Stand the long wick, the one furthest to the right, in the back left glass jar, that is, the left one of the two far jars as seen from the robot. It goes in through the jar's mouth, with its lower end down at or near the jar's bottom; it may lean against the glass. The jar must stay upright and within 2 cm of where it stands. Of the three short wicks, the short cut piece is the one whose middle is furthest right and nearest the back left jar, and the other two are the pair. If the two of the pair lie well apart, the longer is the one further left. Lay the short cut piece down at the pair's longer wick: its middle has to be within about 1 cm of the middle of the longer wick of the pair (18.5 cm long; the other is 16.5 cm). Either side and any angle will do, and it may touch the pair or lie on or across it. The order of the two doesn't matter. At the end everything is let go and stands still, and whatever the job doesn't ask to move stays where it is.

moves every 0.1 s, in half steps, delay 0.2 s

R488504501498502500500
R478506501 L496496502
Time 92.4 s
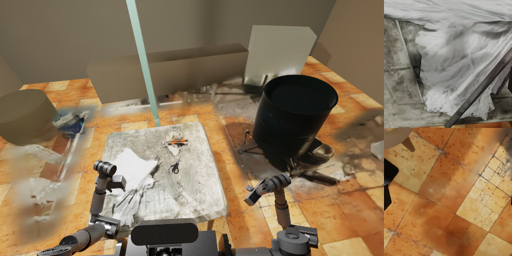C546 R584774366498596527573483566080e619763311 L376782378501600501600499503080e370760320

R450512504492502500486 L496494502
R430518507486506499486e460492548 L498496502
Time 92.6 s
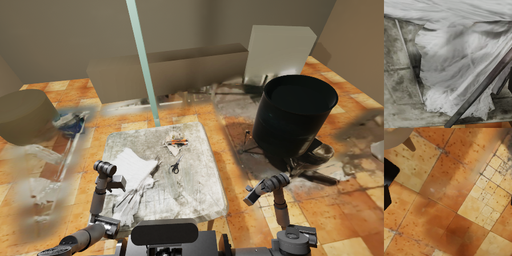C546 R582775366498596526574483566080e616763313 L376782378501600501600499503080e370760320

R401522512484506501480e441492555 L498496502
R391524513484506499483 L498496502
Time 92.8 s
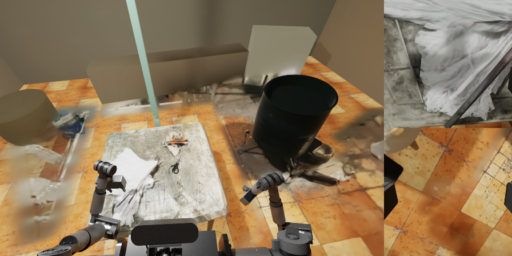C546 R575777366499598521576487563068e612763317 L376782378501600501600499503080e370760320

R381530511482506501477
R379532511480506501481
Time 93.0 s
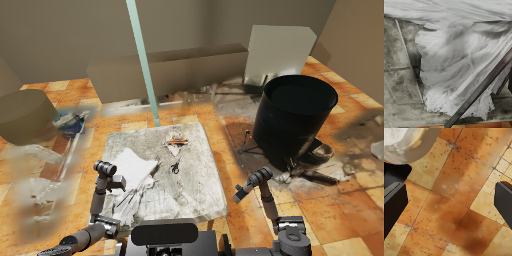C546 R564780368500599515578491562054e603763322 L376782378501600501600499503080e370760320

R385546509482506501483e421496526
R394558507486506501487e435498515
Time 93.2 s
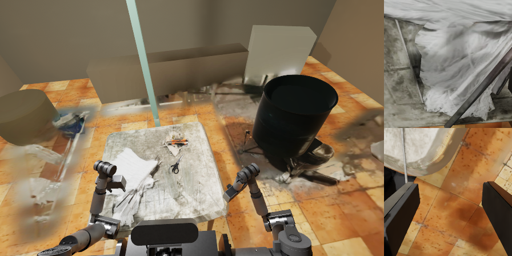C546 R552784369501600507580496559037e594763325 L376782378501600501600499503080e370760320

R438568503490502500495
R470574501
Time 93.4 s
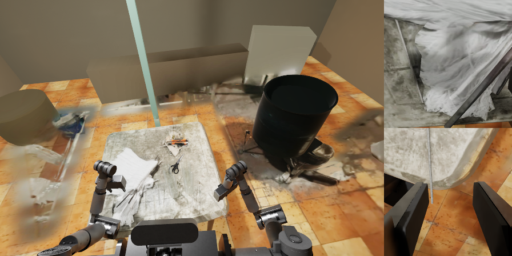C546 R540790370500600501582499557026e587763327 L376782378501600501600499503080e370760320

R490556498
R498536494
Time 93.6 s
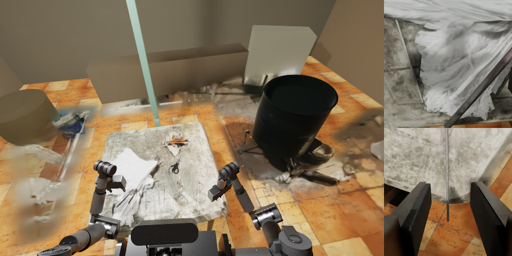C546 R536797371500600501582500557025e584764325 L376782378501600501600499503080e370760320

R500516498
R502504498
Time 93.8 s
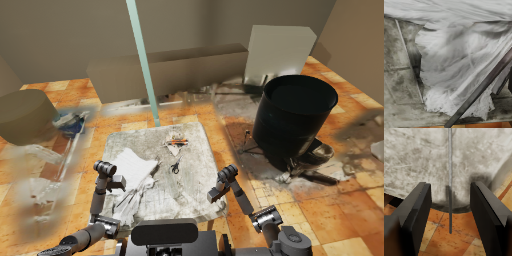C546 R536801370500600500582500557025e585765324 L376782378501600501600499503080e370760320

hold
hold
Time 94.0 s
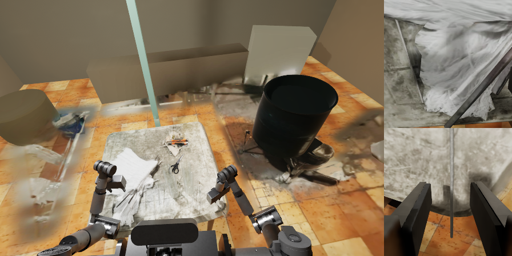C546 R536802370500600500582500557025e585766323 L376782378501600501600499503080e370760320

R502510502
R500520502
R500536502500502500495
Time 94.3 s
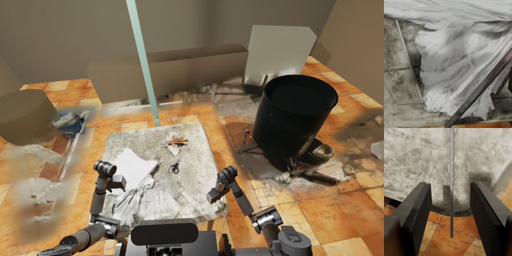C546 R535803370500600500582500557025e585766323 L376782378501600501600499503080e370760320

R502550504500502500495
R504544498498502500495
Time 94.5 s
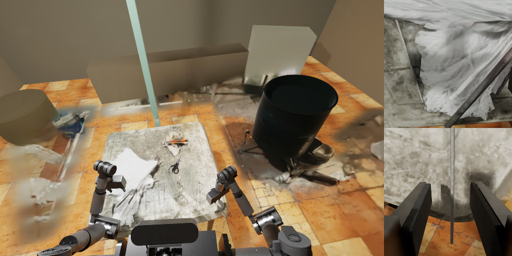C546 R535806371500600500582500557022e585767321 L376782378501600501600499503080e370760320

R502536496498500498495
R502524500500500498495
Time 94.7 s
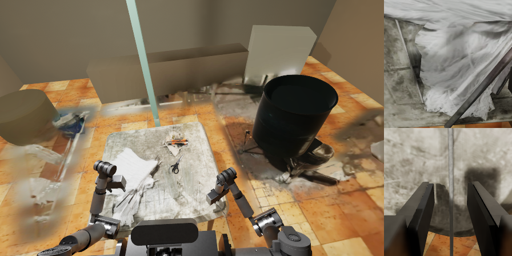C546 R535811371499600500583500556019e586768320 L376782378501600501600499503080e370760320

R500514498500500500495
R500508498500500500495
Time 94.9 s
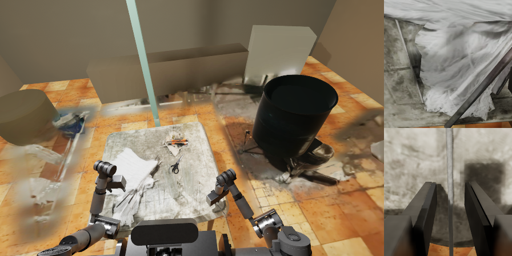C546 R535814371500600500583500556016e586768319 L376782378501600501600499503080e370760320

R502506500500500500495
R502504500500500500495
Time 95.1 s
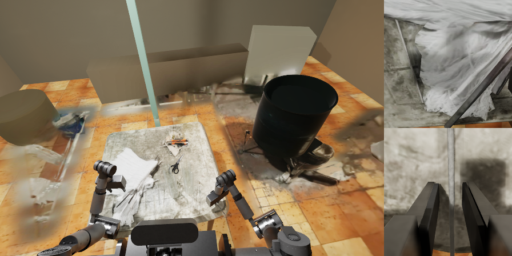C546 R535815371500600500583500556013e586769318 L376782378501600501600499503080e370760320

R500502500500500500495
R500502500498500500495
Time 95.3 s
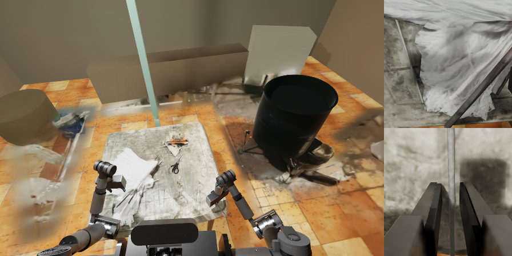C546 R535815371500600500583500556009e586769318 L376782378501600501600499503080e370760320

R504500500498500500495
R504500498
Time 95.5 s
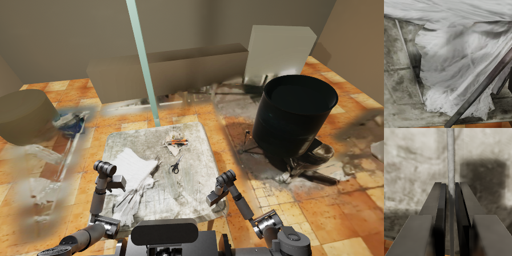C546 R535815371500600500583500556003e586769318 L376782378501600501600499503080e370760320

R504498498
hold
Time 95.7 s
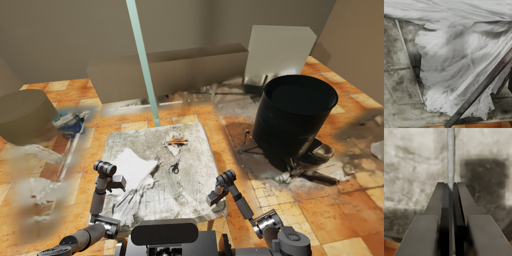C546 R536815371500600500583500556002e586769318 L376782378501600501600499503080e370760320

R500500500502500500508
R502500502
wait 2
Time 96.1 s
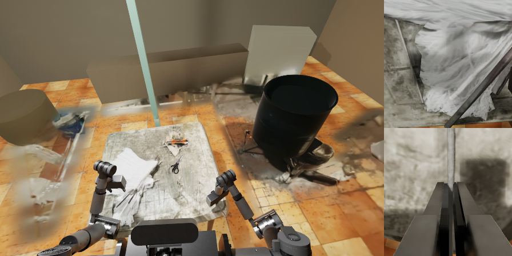C546 R536815371500600500583500556002e586769318 L376782378501600501600499503080e370760320

hold
hold
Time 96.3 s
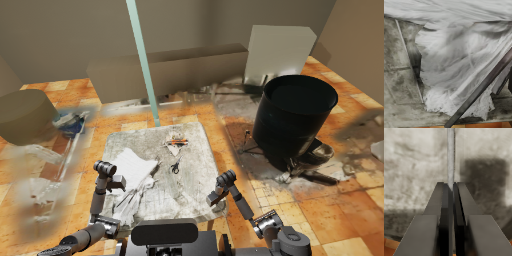C546 R536815371500600500583500556002e586769318 L376782378501600501600499503080e370760320

R500488500
R500478500
R494466504504500502500
R490458506510502504500
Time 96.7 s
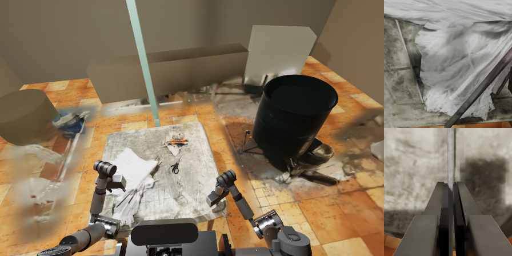C546 R536813371501600500583500556002e586768319 L376782378501600501600499503080e370760320

R486436509520502509500
R481418511525502513500 Le480498499
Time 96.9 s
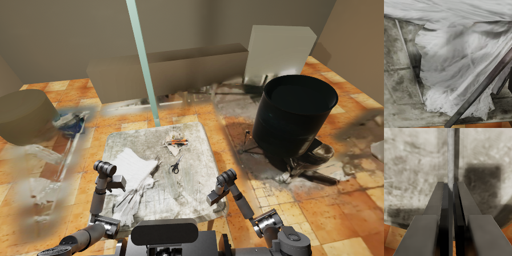C546 R535809371499600503583499556002e586768319 L376782378501600501600499503080e370760320

R475398515531504517500 Le478496499
R471384517535506520500 L494500500
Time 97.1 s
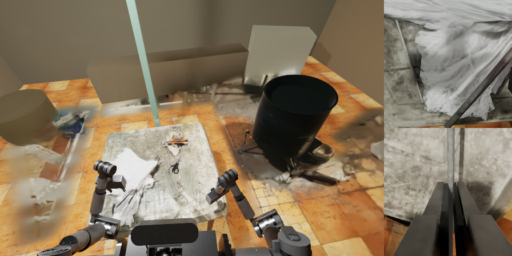C546 R533800373494599513584498555002e586768319 L377782378501600501600499504080e369760320

R471378517537504520500
R469378515537504518500
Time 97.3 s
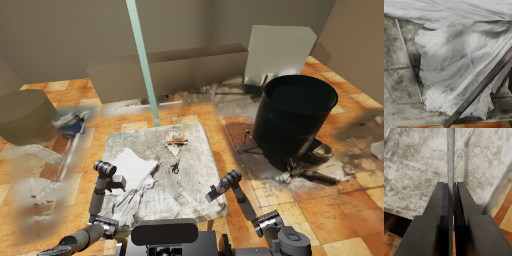C546 R530788374488596526585497552002e586767320 L376782378501600501600499504080e368759320

R465378518539506520500 L506490502
R461378520539504520500 L510478504500498500500e487486513
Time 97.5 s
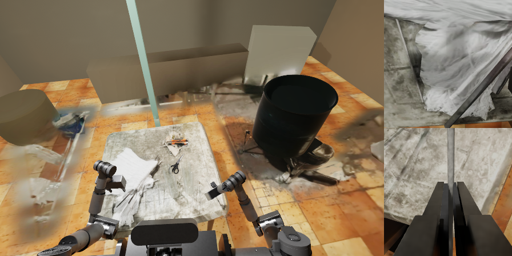C546 R527775376482591538586496550002e585766322 L376782378501600501600499504080e368759320

R451384524539504520500 L522454509502494500490e499474530
R439388527543504522500 L527432513502492500490
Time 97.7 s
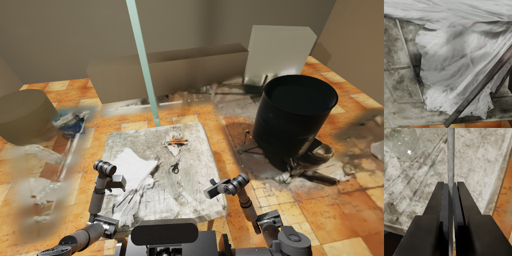C546 R523762378477583551588495548002e582765324 L378780378501600501600499504080e368758322

R425402531543504522500 L535418520504492500488
R412416536541506520500 L541412522504492500490
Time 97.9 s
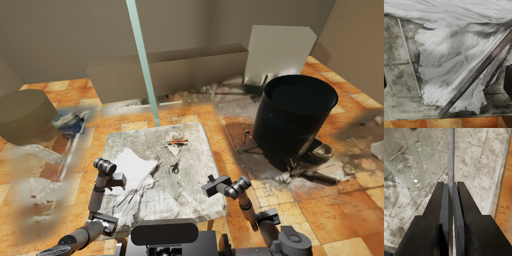C546 R517750382471571565589495545002e579764326 L379773379500600501600500508072e369755326

R402438540537504520500 L543410520504492500488
R392454539535502518500 L539410522504492500490
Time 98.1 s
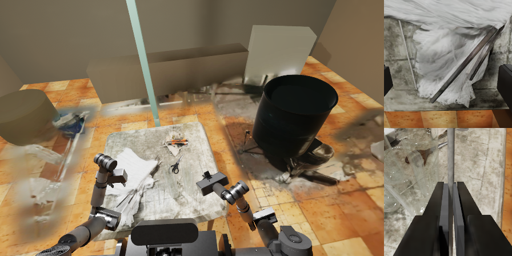C546 R508740386469557576591495541002e575764326 L383764381500600502599500512064e371749332

R388478543531504515500 L527412519504492504487
R382494545529502513500 L535410522506492502489e476412551
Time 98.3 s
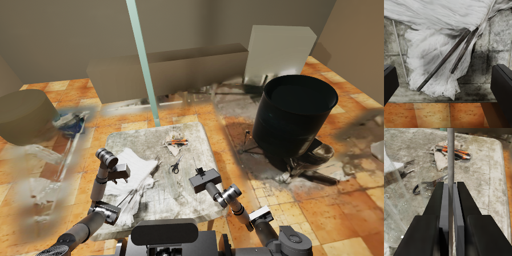C546 R497733392466542584592496539002e571764324 L389755383501600503599499515056e369742338

R384506543528502511500 L539414522504492502486
R384508545526502511500 L545416524504492502489
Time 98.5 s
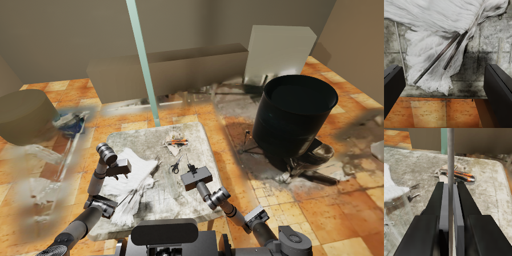C546 R485732398465530589593497537002e567765322 L393746384500600504598499518047e367733343

R386510543524502511500 L559422527504492500485e522418541
R392508539524502511500 L563428527504492500488e524418537
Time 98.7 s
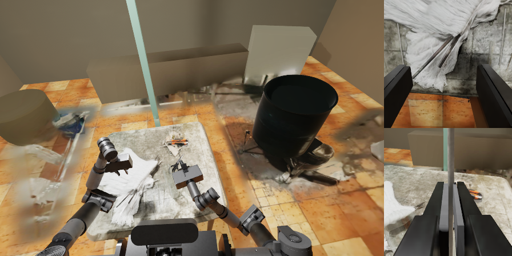C546 R473732403466518592594498535002e562766320 L397738387499600505598500522037e368725348

R415514528518500509500 L567438531504494502495
R435520521514500507500 L575448531504494502500
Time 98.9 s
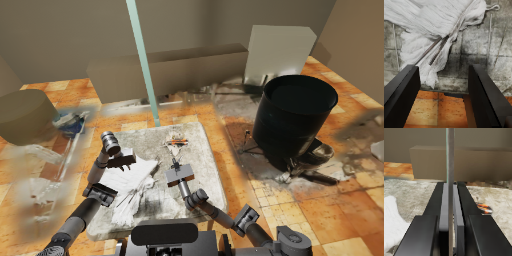C546 R462733408466508594594500534002e557765319 L404730390499600506597500525027e372717352

R459534512508500502500 L583462532502494500500
R478552505502500500500e496502496 L587472532502496500500e535432518
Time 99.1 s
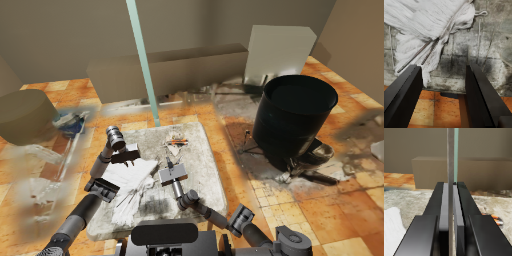C546 R455735410466502594594501534002e553764318 L412725393498600507596500528026e377710354

R492556502e506506492 L589484532502496502500e533436514
R498558500 L582492536504496502500
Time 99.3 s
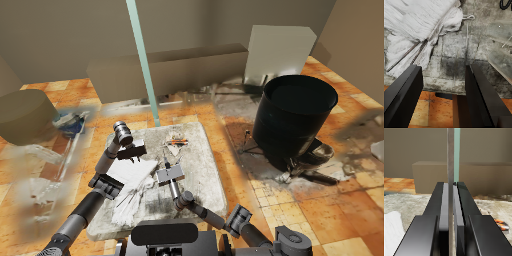C546 R453740411466500594594501534002e552765318 L422722397498600508596499529026e382704356

R500550500 L589498534502496500500
R500538498 L589500532
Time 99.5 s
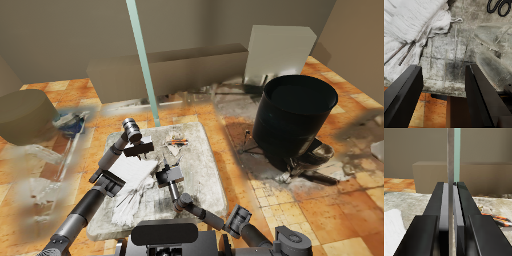C546 R452745411466500594594501534002e552765317 L430721401497600509595500531026e387698357

R500520498 L583500530502498502500
R500506500 L579500528
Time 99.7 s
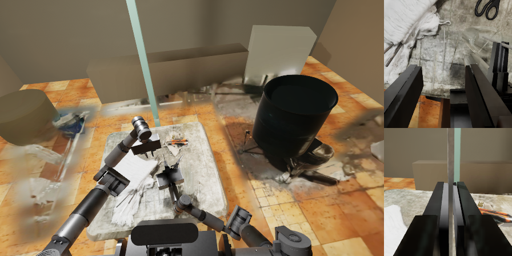C546 R452749411466500594594501534002e553766315 L440722405497600509595499532026e394694358

L555500519500498500500
Re495504488 L536498510
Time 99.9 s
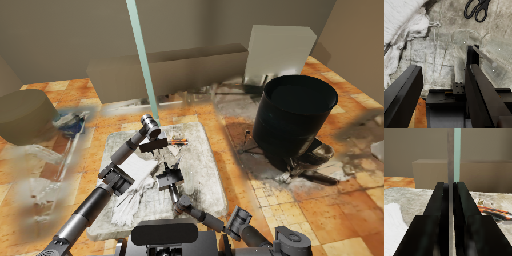C546 R452750411466500594594501534002e553766315 L448722408497599510594500533026e400690357

Re495504488 L516500503
hold
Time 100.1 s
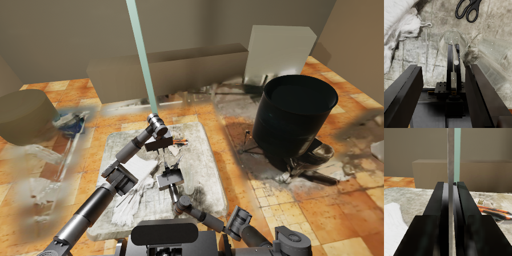C546 R452750411466500594594500534002e553767315 L452722410497599511594500534026e404687357

hold
hold
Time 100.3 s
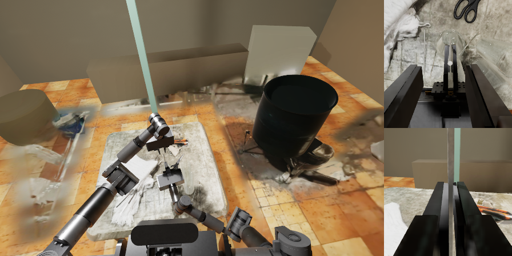C546 R452750411466500594594501534002e553767314 L452722410497599511594500533026e405687356

L500512502500498500495
L502520506500498500495
L502532504500500500495
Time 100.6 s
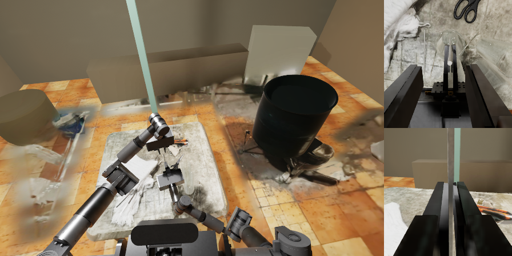C546 R452750411466500594594501534002e553767314 L453722410497599511594500533023e405687356

L502542502500500500495
L500538500498500500495
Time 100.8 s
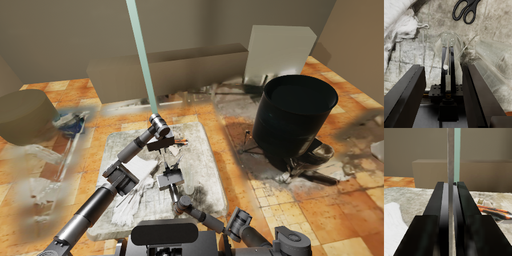C546 R452750411466500594594501534002e553767314 L453725410497599511594499533020e405689356

L498530500498500500495
L500516500500498500495
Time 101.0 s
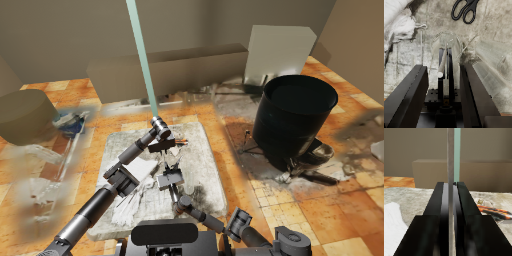C546 R452750411466500594594501534002e553767314 L454729411497599511594499533017e405692356

L498506498500498500495
L500502498500500500495
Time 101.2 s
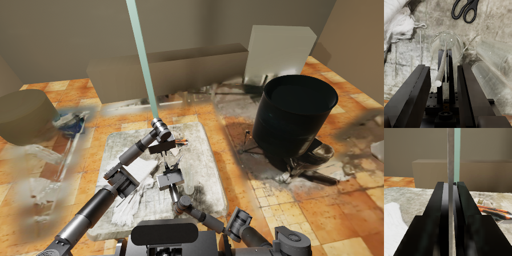C546 R452750411466500594594501534002e553767314 L454731411497599511594499533014e404693356

L500502500500500500495
L498500500500500500495
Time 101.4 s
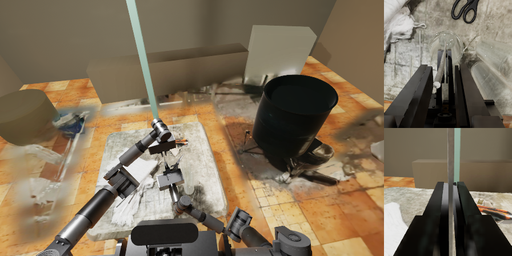C546 R452750411466500594594501534002e553767314 L454731411497599511594499533011e404693356

L498500500500500500495
hold
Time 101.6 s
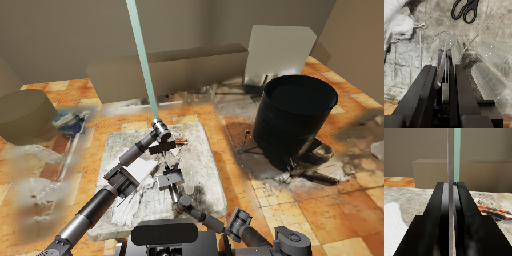C546 R452750411466500594594501534002e553767314 L453731411496599511594500533004e404693356

hold
hold
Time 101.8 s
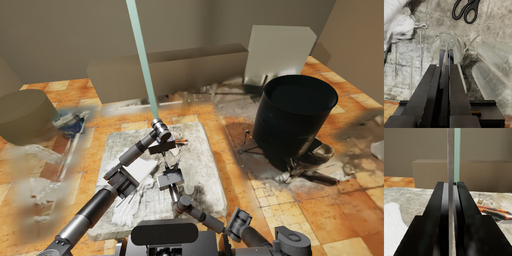C546 R452750411466500594594501534002e553767314 L453731411496599511594500533002e404693356

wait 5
R500500500500500500514
R500500500500500500514
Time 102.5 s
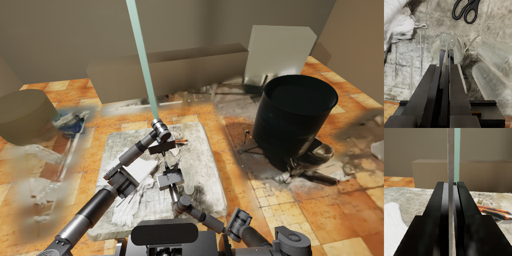C546 R452750411466500594594500534002e553767314 L453731411496599511594500533002e404693356

hold
hold
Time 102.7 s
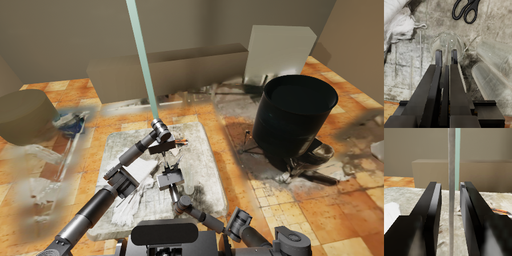C546 R452750411466500594594500534016e553767314 L453731411497599511594499533002e404693356

hold
hold
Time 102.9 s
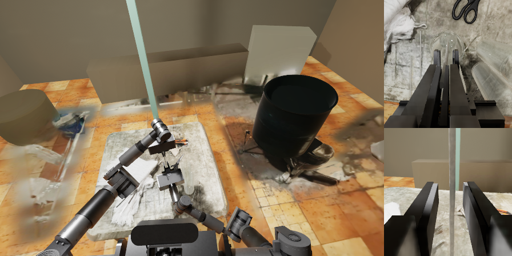C546 R452750411466500594594501534016e553767313 L453731411497599511594499533002e404694356

R506498490 L500510500
R511494480 L500522500
R520486459 L500546498
R531480443 L500566496
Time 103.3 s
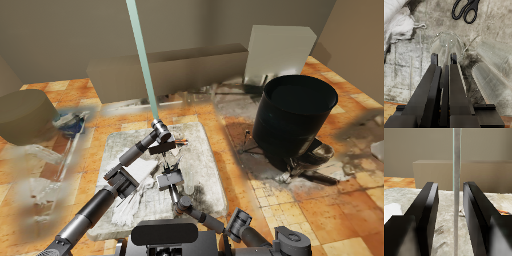C546 R453749409466500594594501534016e553768312 L454733411497599511594499533002e404695356

R561472443 L500580494
R588468450500496500500 L500586496
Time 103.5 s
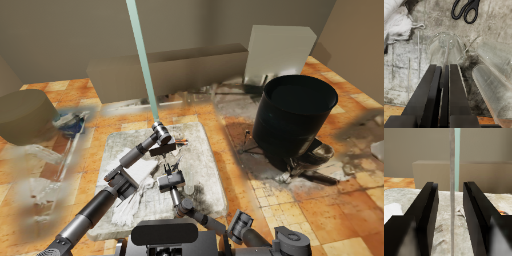C546 R456746403466500594594501534016e557770310 L454739410497599512594499533002e403700356

R609472489500494500500 L498578496
R619478523500494500500 L498566494
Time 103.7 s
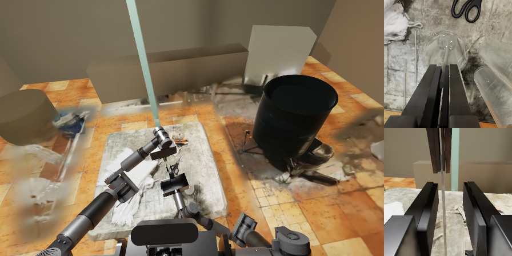C546 R464742397464500593593501536016e564772308 L454748410497599512594499533002e402706355

R624480540502494498500 L498556496
R622478544502494498500 L498550498
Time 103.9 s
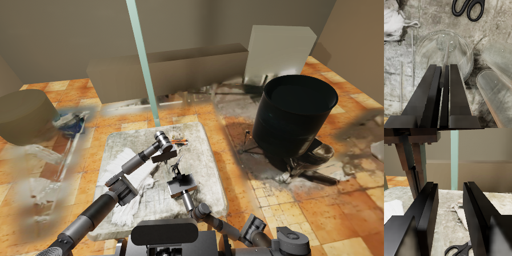C546 R476741398462501592592502538016e577773310 L454755410497599512594499533002e401710354

R606482541e606482513 L498548498
R589484532502498498500e586482502 L498548498
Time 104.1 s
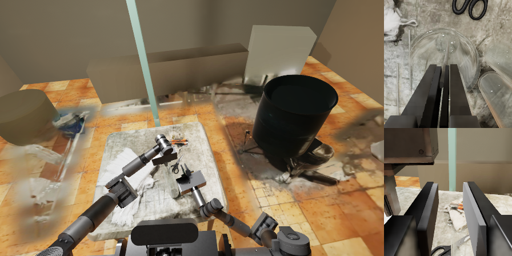C546 R488739402458501591591502542016e589771313 L454760410497599512594499533002e400713353

R561490521 L498538498
R539496516 L500528498
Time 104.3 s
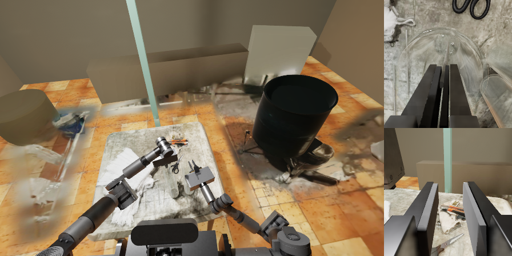C546 R496737405457500590590501543016e599769314 L454765410497599512594499533002e400716353

R518496507 L500516498
R506498502 L498506498
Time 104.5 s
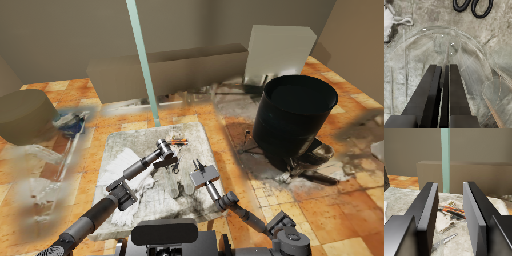C546 R501736407457500590590501543016e603768314 L454768410497599512594499534002e399718352

L500500500498500500509
L500500500500500500509
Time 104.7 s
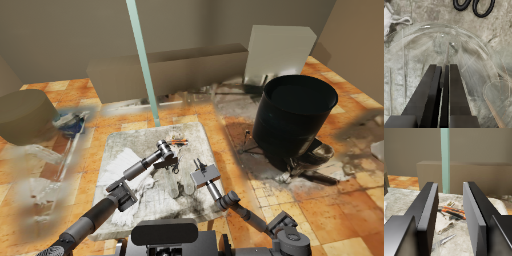C546 R501736407458500591591501542016e604768314 L454769410497599511594499534002e399718352

hold
hold
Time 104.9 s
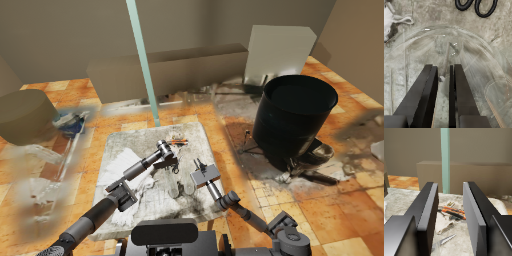C546 R501736407458500591591501542016e604768314 L453769409496599511594500534011e399718352

hold
hold
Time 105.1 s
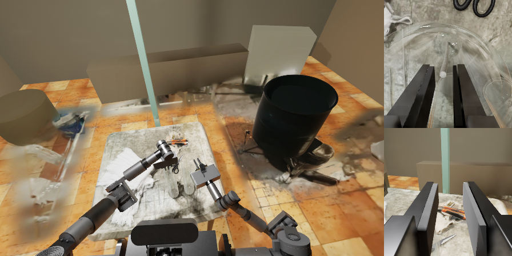C546 R501736407458500591591501542016e604768314 L454769409497599511594499533011e399718352

hold
hold
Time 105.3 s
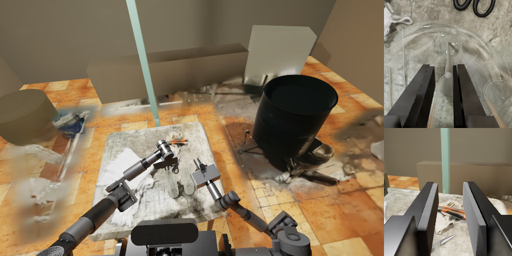C546 R501736407458500591591500542016e604768314 L454769409497599511594499533011e399718352

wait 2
L500488500
L500478500
L502452502
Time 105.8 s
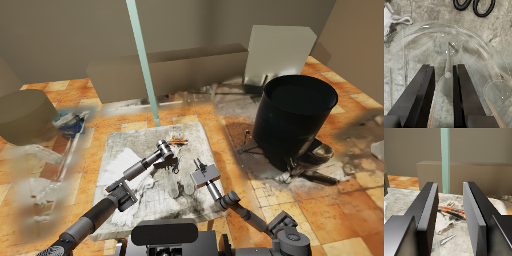C546 R501736407458500591591500542016e604768314 L453768409496599511594500533011e399718352

L502428502
L475436479496504500505
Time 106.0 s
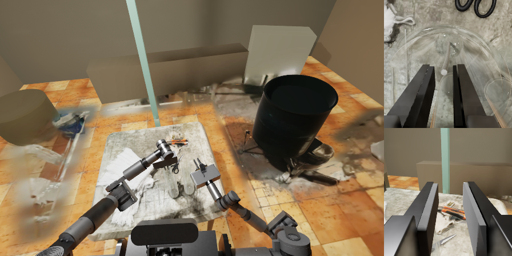C546 R501736407458500591591500542016e604768314 L453764409496599511594500534011e400716353

L450454454492508498505
L429488439490510496508
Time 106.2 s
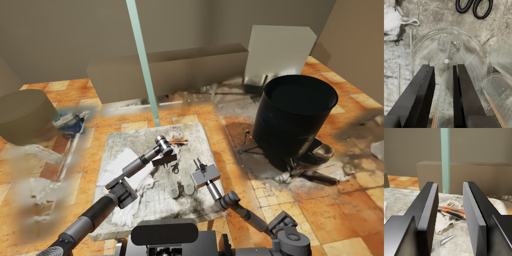C546 R501736407458500591591500542016e604768314 L452756407496599510595500532014e398713354

L417514428490512496506
L427554439490510498506
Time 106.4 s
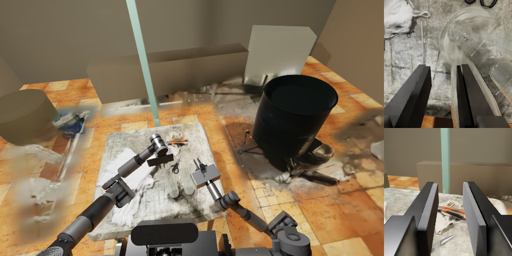C546 R501736407458500591591500542016e604768314 L445754401498600506596500528020e392717353

L440584447492508498505
L464606464494504500500
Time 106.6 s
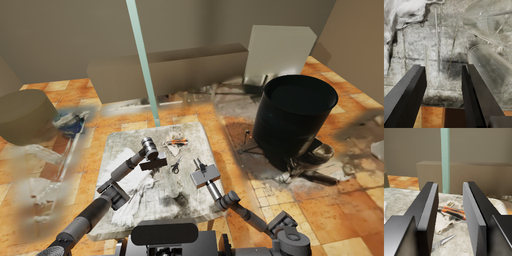C546 R501736407458500591591500542016e604768314 L437758394500600503597500524025e384724350

L481618481496502500500
L493620488
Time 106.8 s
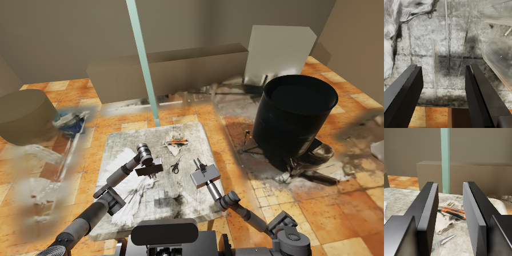C546 R501736407458500591591500542016e604768314 L433768390501600501597499522026e379731347

L498620494
L500602494
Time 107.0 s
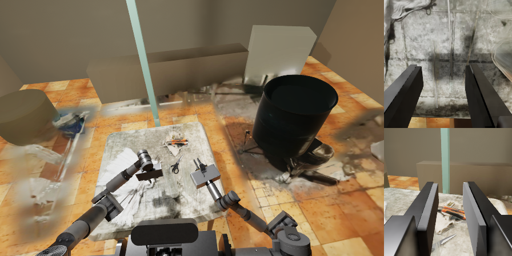C546 R501736407458500591591500542016e604768314 L433781389501600501598499522026e377737343

L500586494e516546467
L502558496e519536473
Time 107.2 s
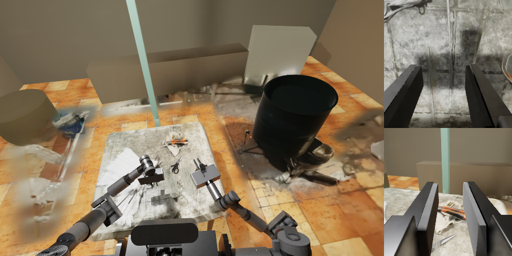C546 R501736407458500591591500542016e604768314 L433792389501600500598499522026e376742340

L506538492
L502516496
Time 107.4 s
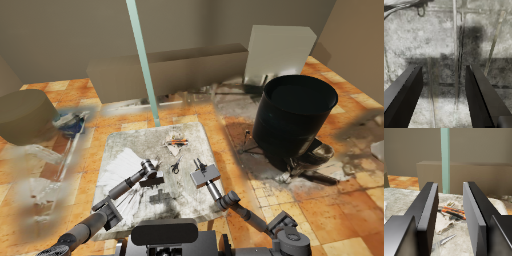C546 R501736407458500591591500542016e604768314 L432800388500600499598500522026e377745337

L500504498
hold
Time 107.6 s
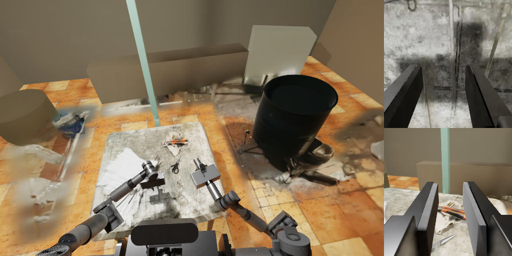C546 R501736407458500591591500542016e604768314 L433801389500600500598500522026e378747336

hold
L500512502
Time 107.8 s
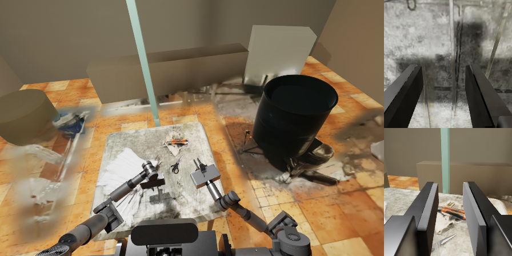C546 R501736407458500591591500542016e604768314 L433801389500600500598500522026e378747336

L502522502
L502540502498498500496
L502552502
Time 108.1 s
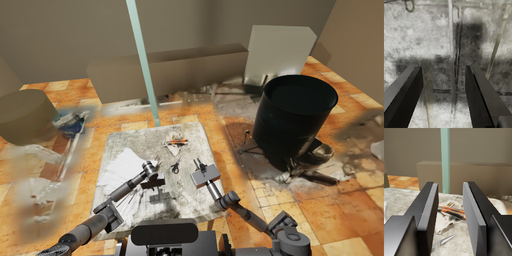C546 R501736407458500591591500542016e604768314 L433803389500600500597500522026e378747336

L500548500e515524481
L500538498e517522481
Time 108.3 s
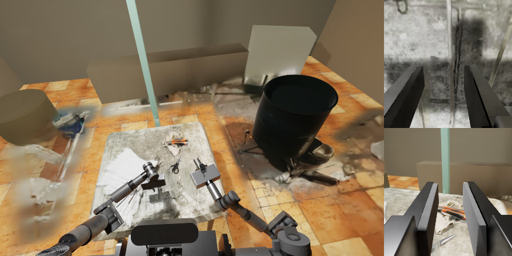C546 R501736407458500591591500542016e604768314 L433808390501600500597499523024e379749334

L506524496
L502514496
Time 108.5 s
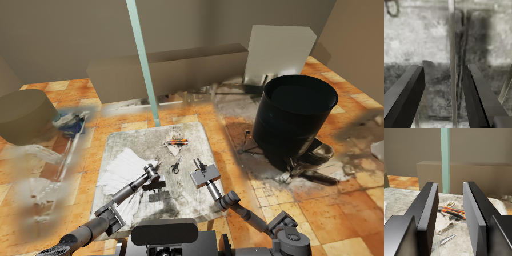C546 R501736407458500591591500542016e604768314 L433813390500600500597500523024e380751333

L500508498500500500495
L500508500500500500495
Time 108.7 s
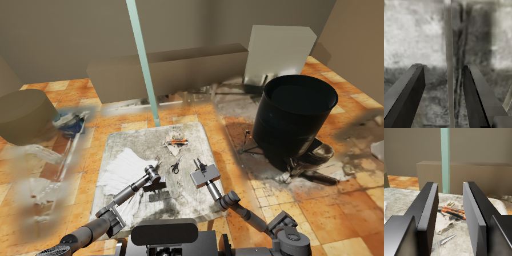C546 R501736407458500591591500542016e604768314 L433814390500600499597500523024e381752332

L500504500500500500495
L500500500500500500495
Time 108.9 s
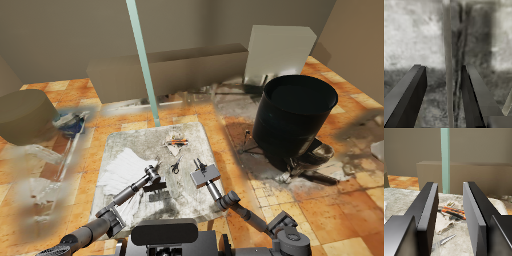C546 R501736407458500591591500542016e604768314 L433815390501600499597500523020e381752332

L500502500500500500495
L500502498500500500495
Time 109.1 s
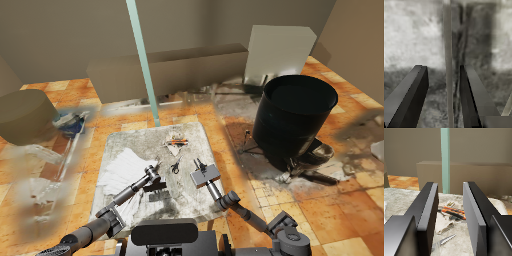C546 R501736407458500591591500542016e604768314 L433815390500600499597500523018e381752332

L500500500500500500495
L500500500500500500495
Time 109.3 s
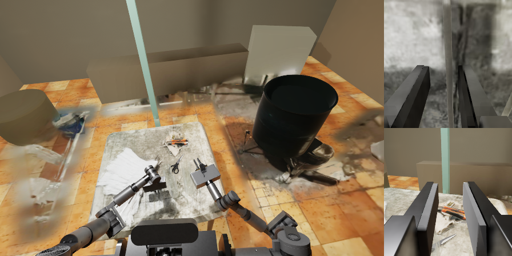C546 R501736407458500591591500542016e604768314 L433815390500600500597500523016e381752332

L500502500500500500495
L500502500500500500495
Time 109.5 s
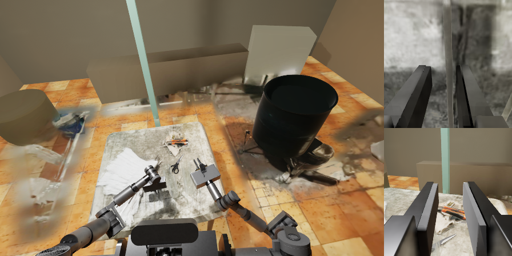C546 R501736407458500591591500542016e604768314 L433815390500600500597500523013e381752332

L500500500500500500495
L500500500500500500495
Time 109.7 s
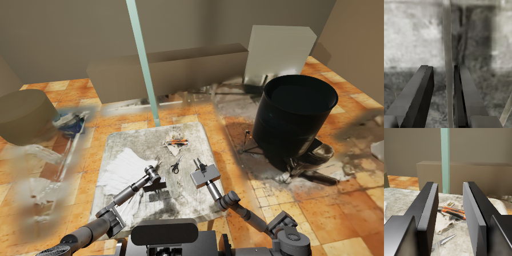C546 R501736407458500591591500542016e604768314 L433815390501600500597499523009e381752332

L500498498500500500495
hold
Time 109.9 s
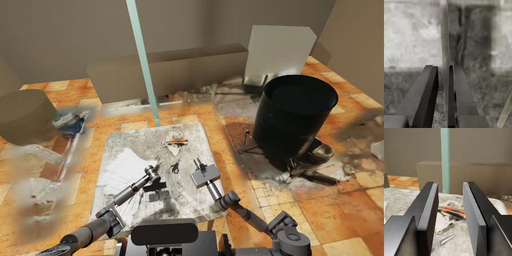C546 R501736407458500591591500542016e604768314 L434815390501600500597499523002e381752332

hold
hold
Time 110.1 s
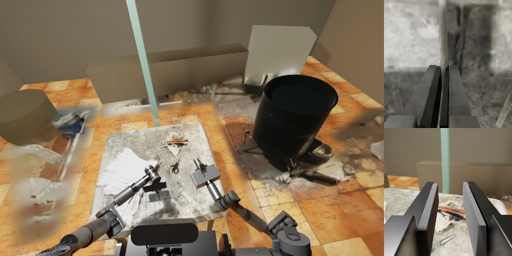C546 R501736407458500591591500542016e604768314 L434815390501600500597499523002e381752332

L500500500500500500508
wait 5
L498490500
L496478500
L496466500
L496460500
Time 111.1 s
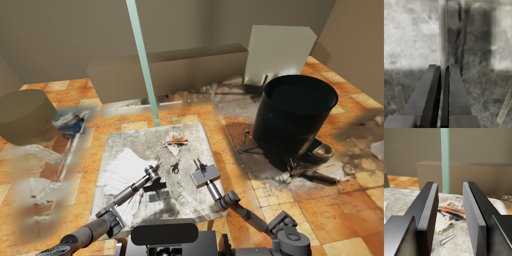C546 R501736407458500591591500542016e604768314 L434813389501600499597500522002e381752332

L494438498
L492418496
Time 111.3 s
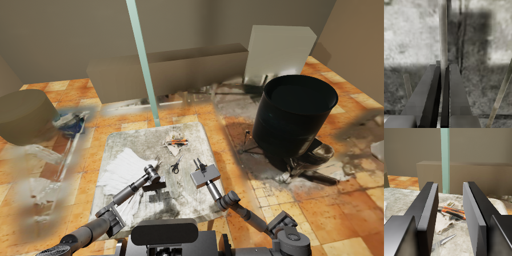C546 R501736407458500591591500542016e604768314 L433809388501600499598500522002e380751333

L482402493502500496500
L470392489500500496500
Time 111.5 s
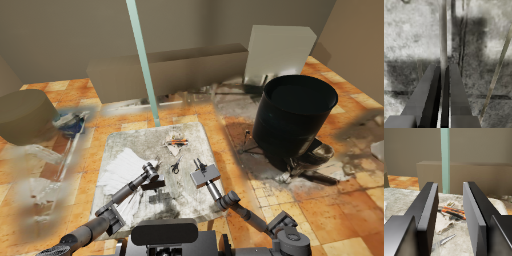C546 R501736407458500591591500542016e604768314 L432801387500600499597500522002e379749334

L443412483500502494500e470494501
L419432476498502492500e451504488
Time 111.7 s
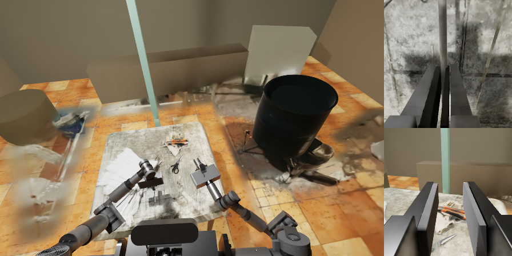C546 R501736407458500591591500542016e604768314 L429789385502600498598499522002e377747335

L399466471496498492500
L387488471496498492500
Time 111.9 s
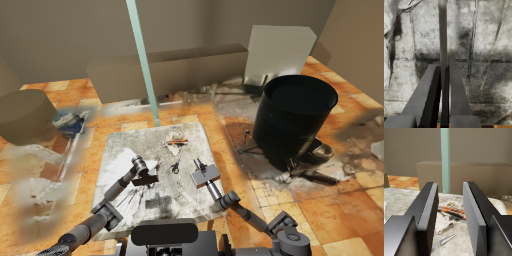C546 R501736407458500591591500542016e604768314 L421781383505600497598496521002e372747335

L381498467494498492500
L381502469494498492500
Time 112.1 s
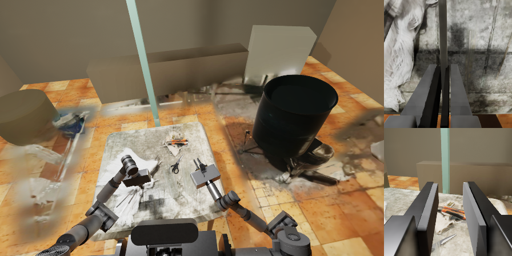C546 R501736407458500591591500542016e604768314 L410780380508600496597493521002e364748331

L381502469494498494500
L381502467494498494500
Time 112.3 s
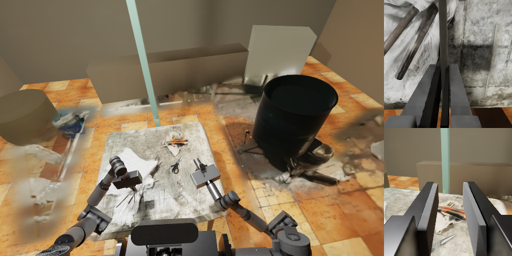C546 R501736407458500591591500542016e604768314 L398779377512599494597489521002e355749327

L381502467494500494500e404486446
L379502467494498494500e406478444
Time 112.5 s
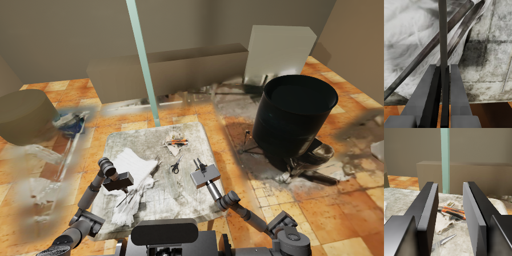C546 R501736407458500591591500542016e604768314 L386780373515599492597487521002e346749321

L381514467496498494500
L385530467498498494500
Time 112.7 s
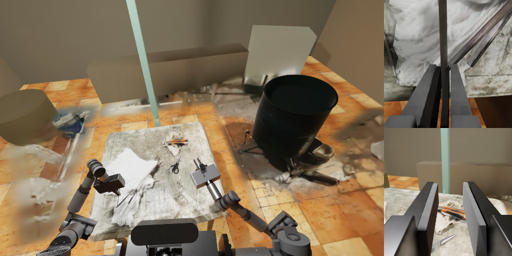C546 R501736407458500591591500542016e604768314 L374780369518598489597484521002e337748315

L421568470504498496500
L453600478508498498500
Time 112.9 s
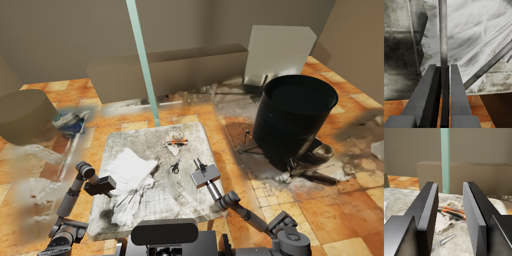C546 R501736407458500591591500542016e604768314 L362782366521597489596482520002e330747308

L485604479506498498500
L501592484506498500500
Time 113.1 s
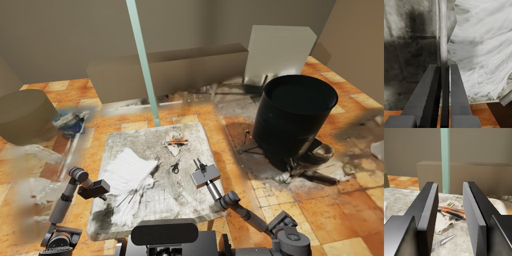C546 R501736407458500591591500542016e604768314 L358792365522597494596479520002e327750300

L507564486504500500500
L506540490502500500500e515524475
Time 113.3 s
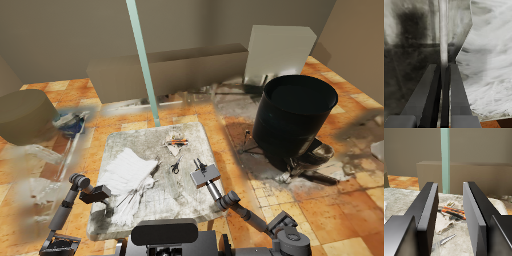C546 R501736407458500591591500542016e604768314 L356802364522598497596479521002e327754293

L502518496e513514489
L502506498
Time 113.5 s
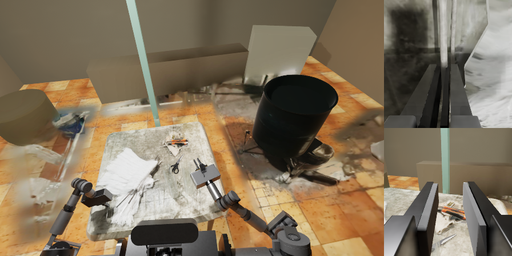C546 R501736407458500591591500542016e604768314 L357806363521598498596480520002e328756291

L500502500
hold
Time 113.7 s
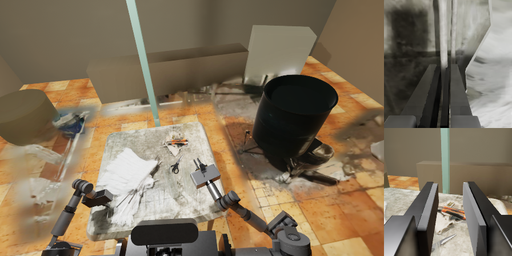C546 R501736407458500591591500542016e604768314 L357807363521598498596479520002e329757290

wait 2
L506514502
L510526504
L508526502
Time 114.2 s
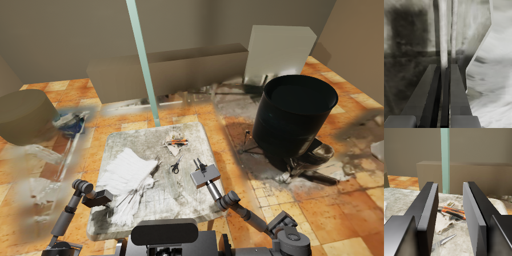C546 R501736407458500591591500542016e604768314 L357808363522598499596479520002e330757290

L506520502
L504512504
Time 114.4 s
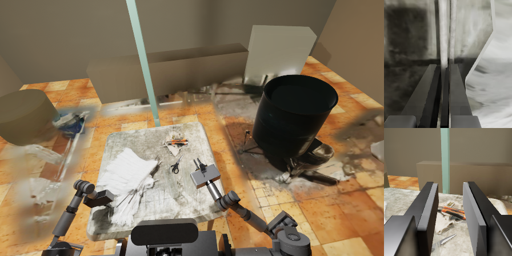C546 R501736407458500591591500542016e604768314 L358811364522598498596479520002e330758290

L502508506
L500504510
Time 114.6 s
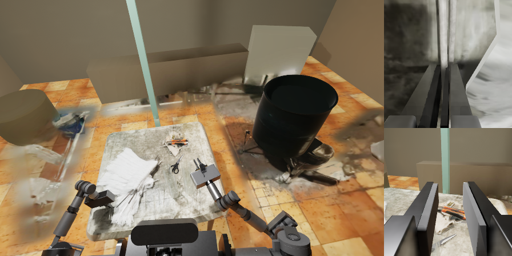C546 R501736407458500591591500542016e604768314 L359812364522598498596479520002e331758290

L499502512
L499500514
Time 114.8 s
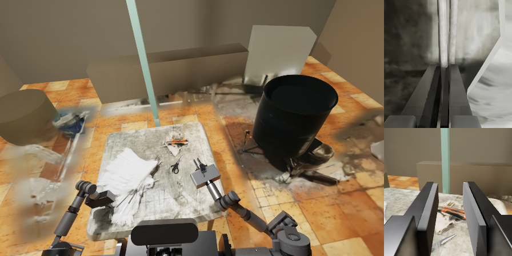C546 R501736407458500591591500542016e604768314 L359813364522598498596479520002e331758290

L497500514
L498500508
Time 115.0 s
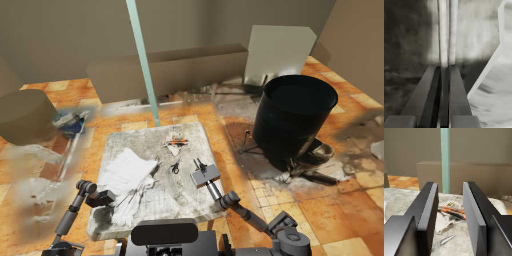C546 R501736407458500591591500542016e604768314 L358813366522598498596479520002e331758291

hold
hold
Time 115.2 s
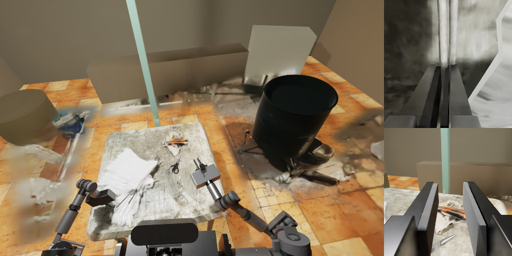C546 R501736407458500591591500542016e604768314 L358813367522598498596479520002e332758292

hold
L502500502
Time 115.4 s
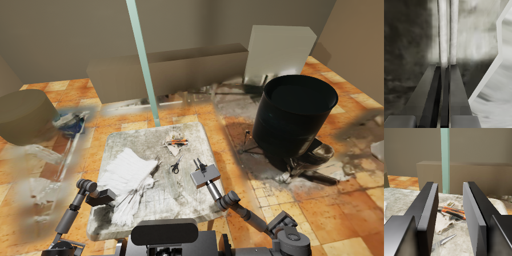C546 R501736407458500591591500542016e604768314 L358813367522598498596479520002e332758292

L504500504
L504500502500500500514
L502500502500500500508
hold
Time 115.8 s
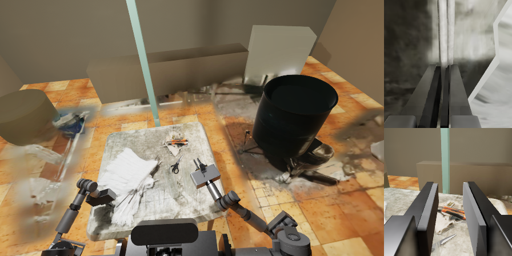C546 R501736407458500591591500542016e604768314 L359813367522598498596479520012e332758293

hold
hold
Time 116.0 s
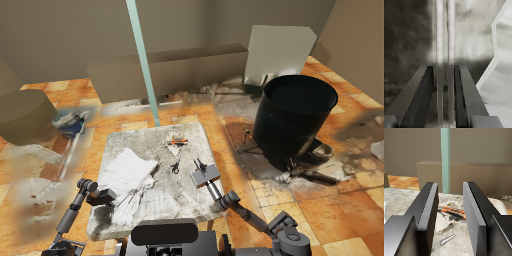C546 R501736407458500591591500542016e604768314 L359813367522598498596479520011e332758293

hold
hold
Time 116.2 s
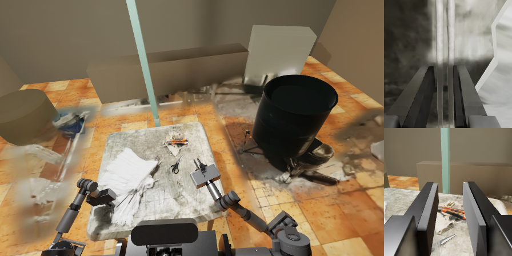C546 R501736407458500591591500542016e604768314 L359813367522598498596479520011e332758293

L498488500
L494476500
L488456503
L482440505
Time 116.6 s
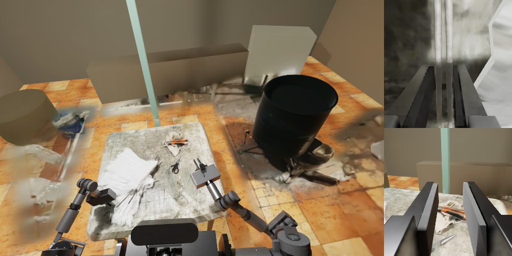C546 R501736407458500591591500542016e604768314 L359812367522598497596479520011e331757294

L465422522502500500513
L448410536502500500513
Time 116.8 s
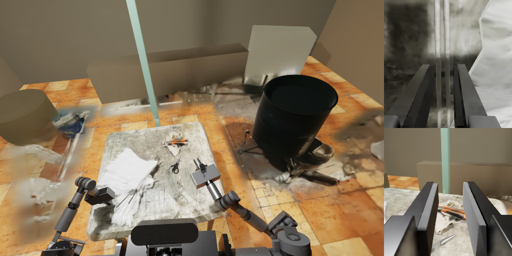C546 R501736407458500591591500542016e604768314 L357806367522597497596479520011e330755296

L444414542502500500516
L448422542502498502512
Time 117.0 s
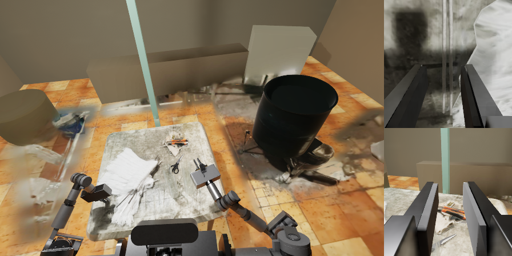C546 R501736407458500591591500542016e604768314 L353796371522597497596479520024e327750300

L463444530502498502507
L477464521
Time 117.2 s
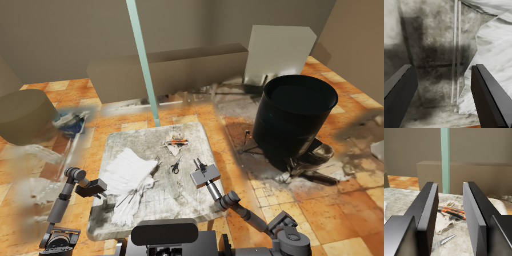C546 R501736407458500591591500542016e604768314 L347789375522597497596479520036e325745304

L488484509
L496496502
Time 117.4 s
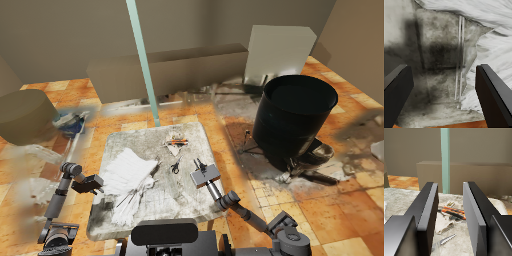C546 R501736407458500591591500542016e604768314 L345785377522598498596479520040e324743306

Le506506500
hold
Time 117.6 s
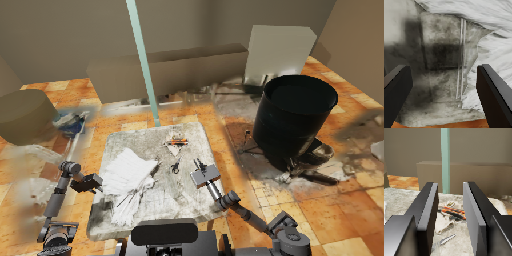C546 R501736407458500591591500542016e604768314 L344784377522598498596479520040e324742307

hold
hold
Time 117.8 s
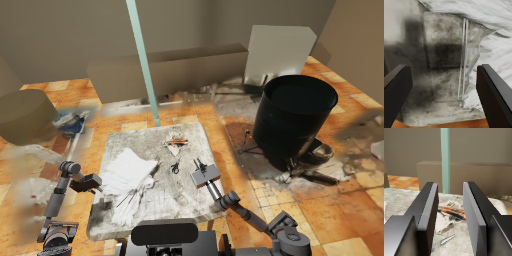C546 R501736407458500591591500542016e604768314 L344784377522598498596479520040e324742307

hold
hold
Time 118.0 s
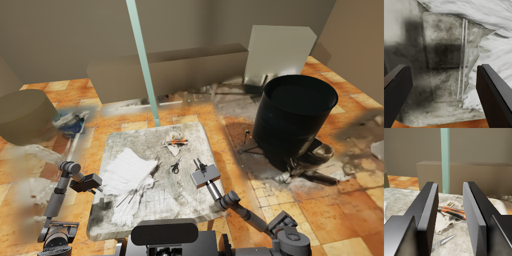C546 R501736407458500591591500542016e604768314 L344784377522598498596479520040e324742307

hold
hold
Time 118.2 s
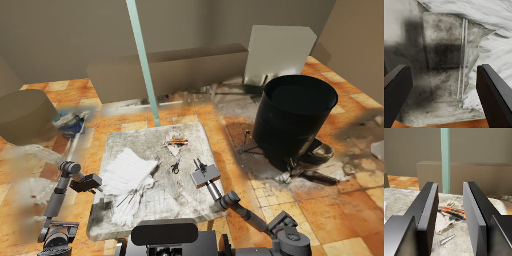C546 R501736407458500591591500542016e604768314 L344784377522598498596479520040e324742307

hold
hold
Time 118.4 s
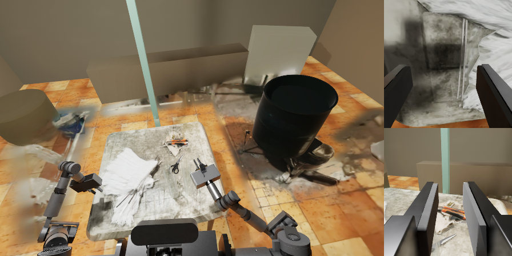C546 R501736407458500591591500542016e604768314 L344784377522598498596479520040e324742307

hold
hold
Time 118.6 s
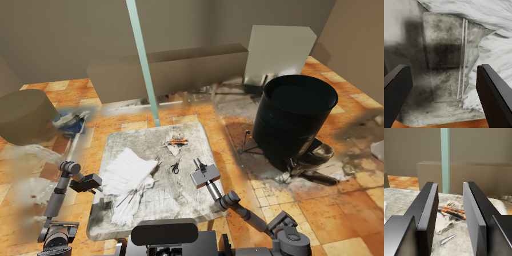C546 R501736407458500591591500542016e604768314 L344784377522598498596479520040e324742307

hold
hold
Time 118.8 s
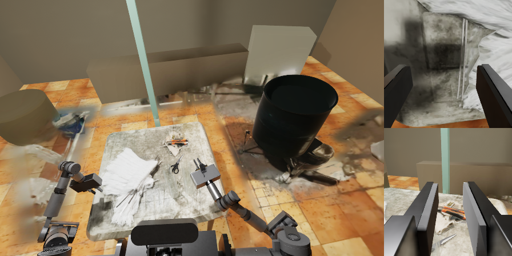C546 R501736407458500591591500542016e604768314 L344784377522598498596479520040e324742307

hold
hold
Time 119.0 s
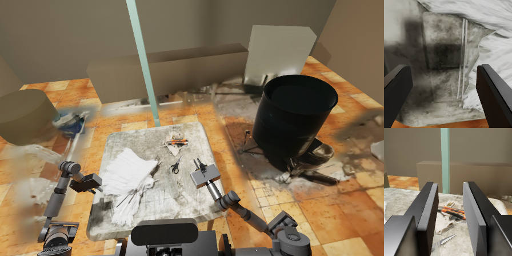C546 R501736407458500591591500542016e604768314 L344784377522598498596479520040e324742307

done
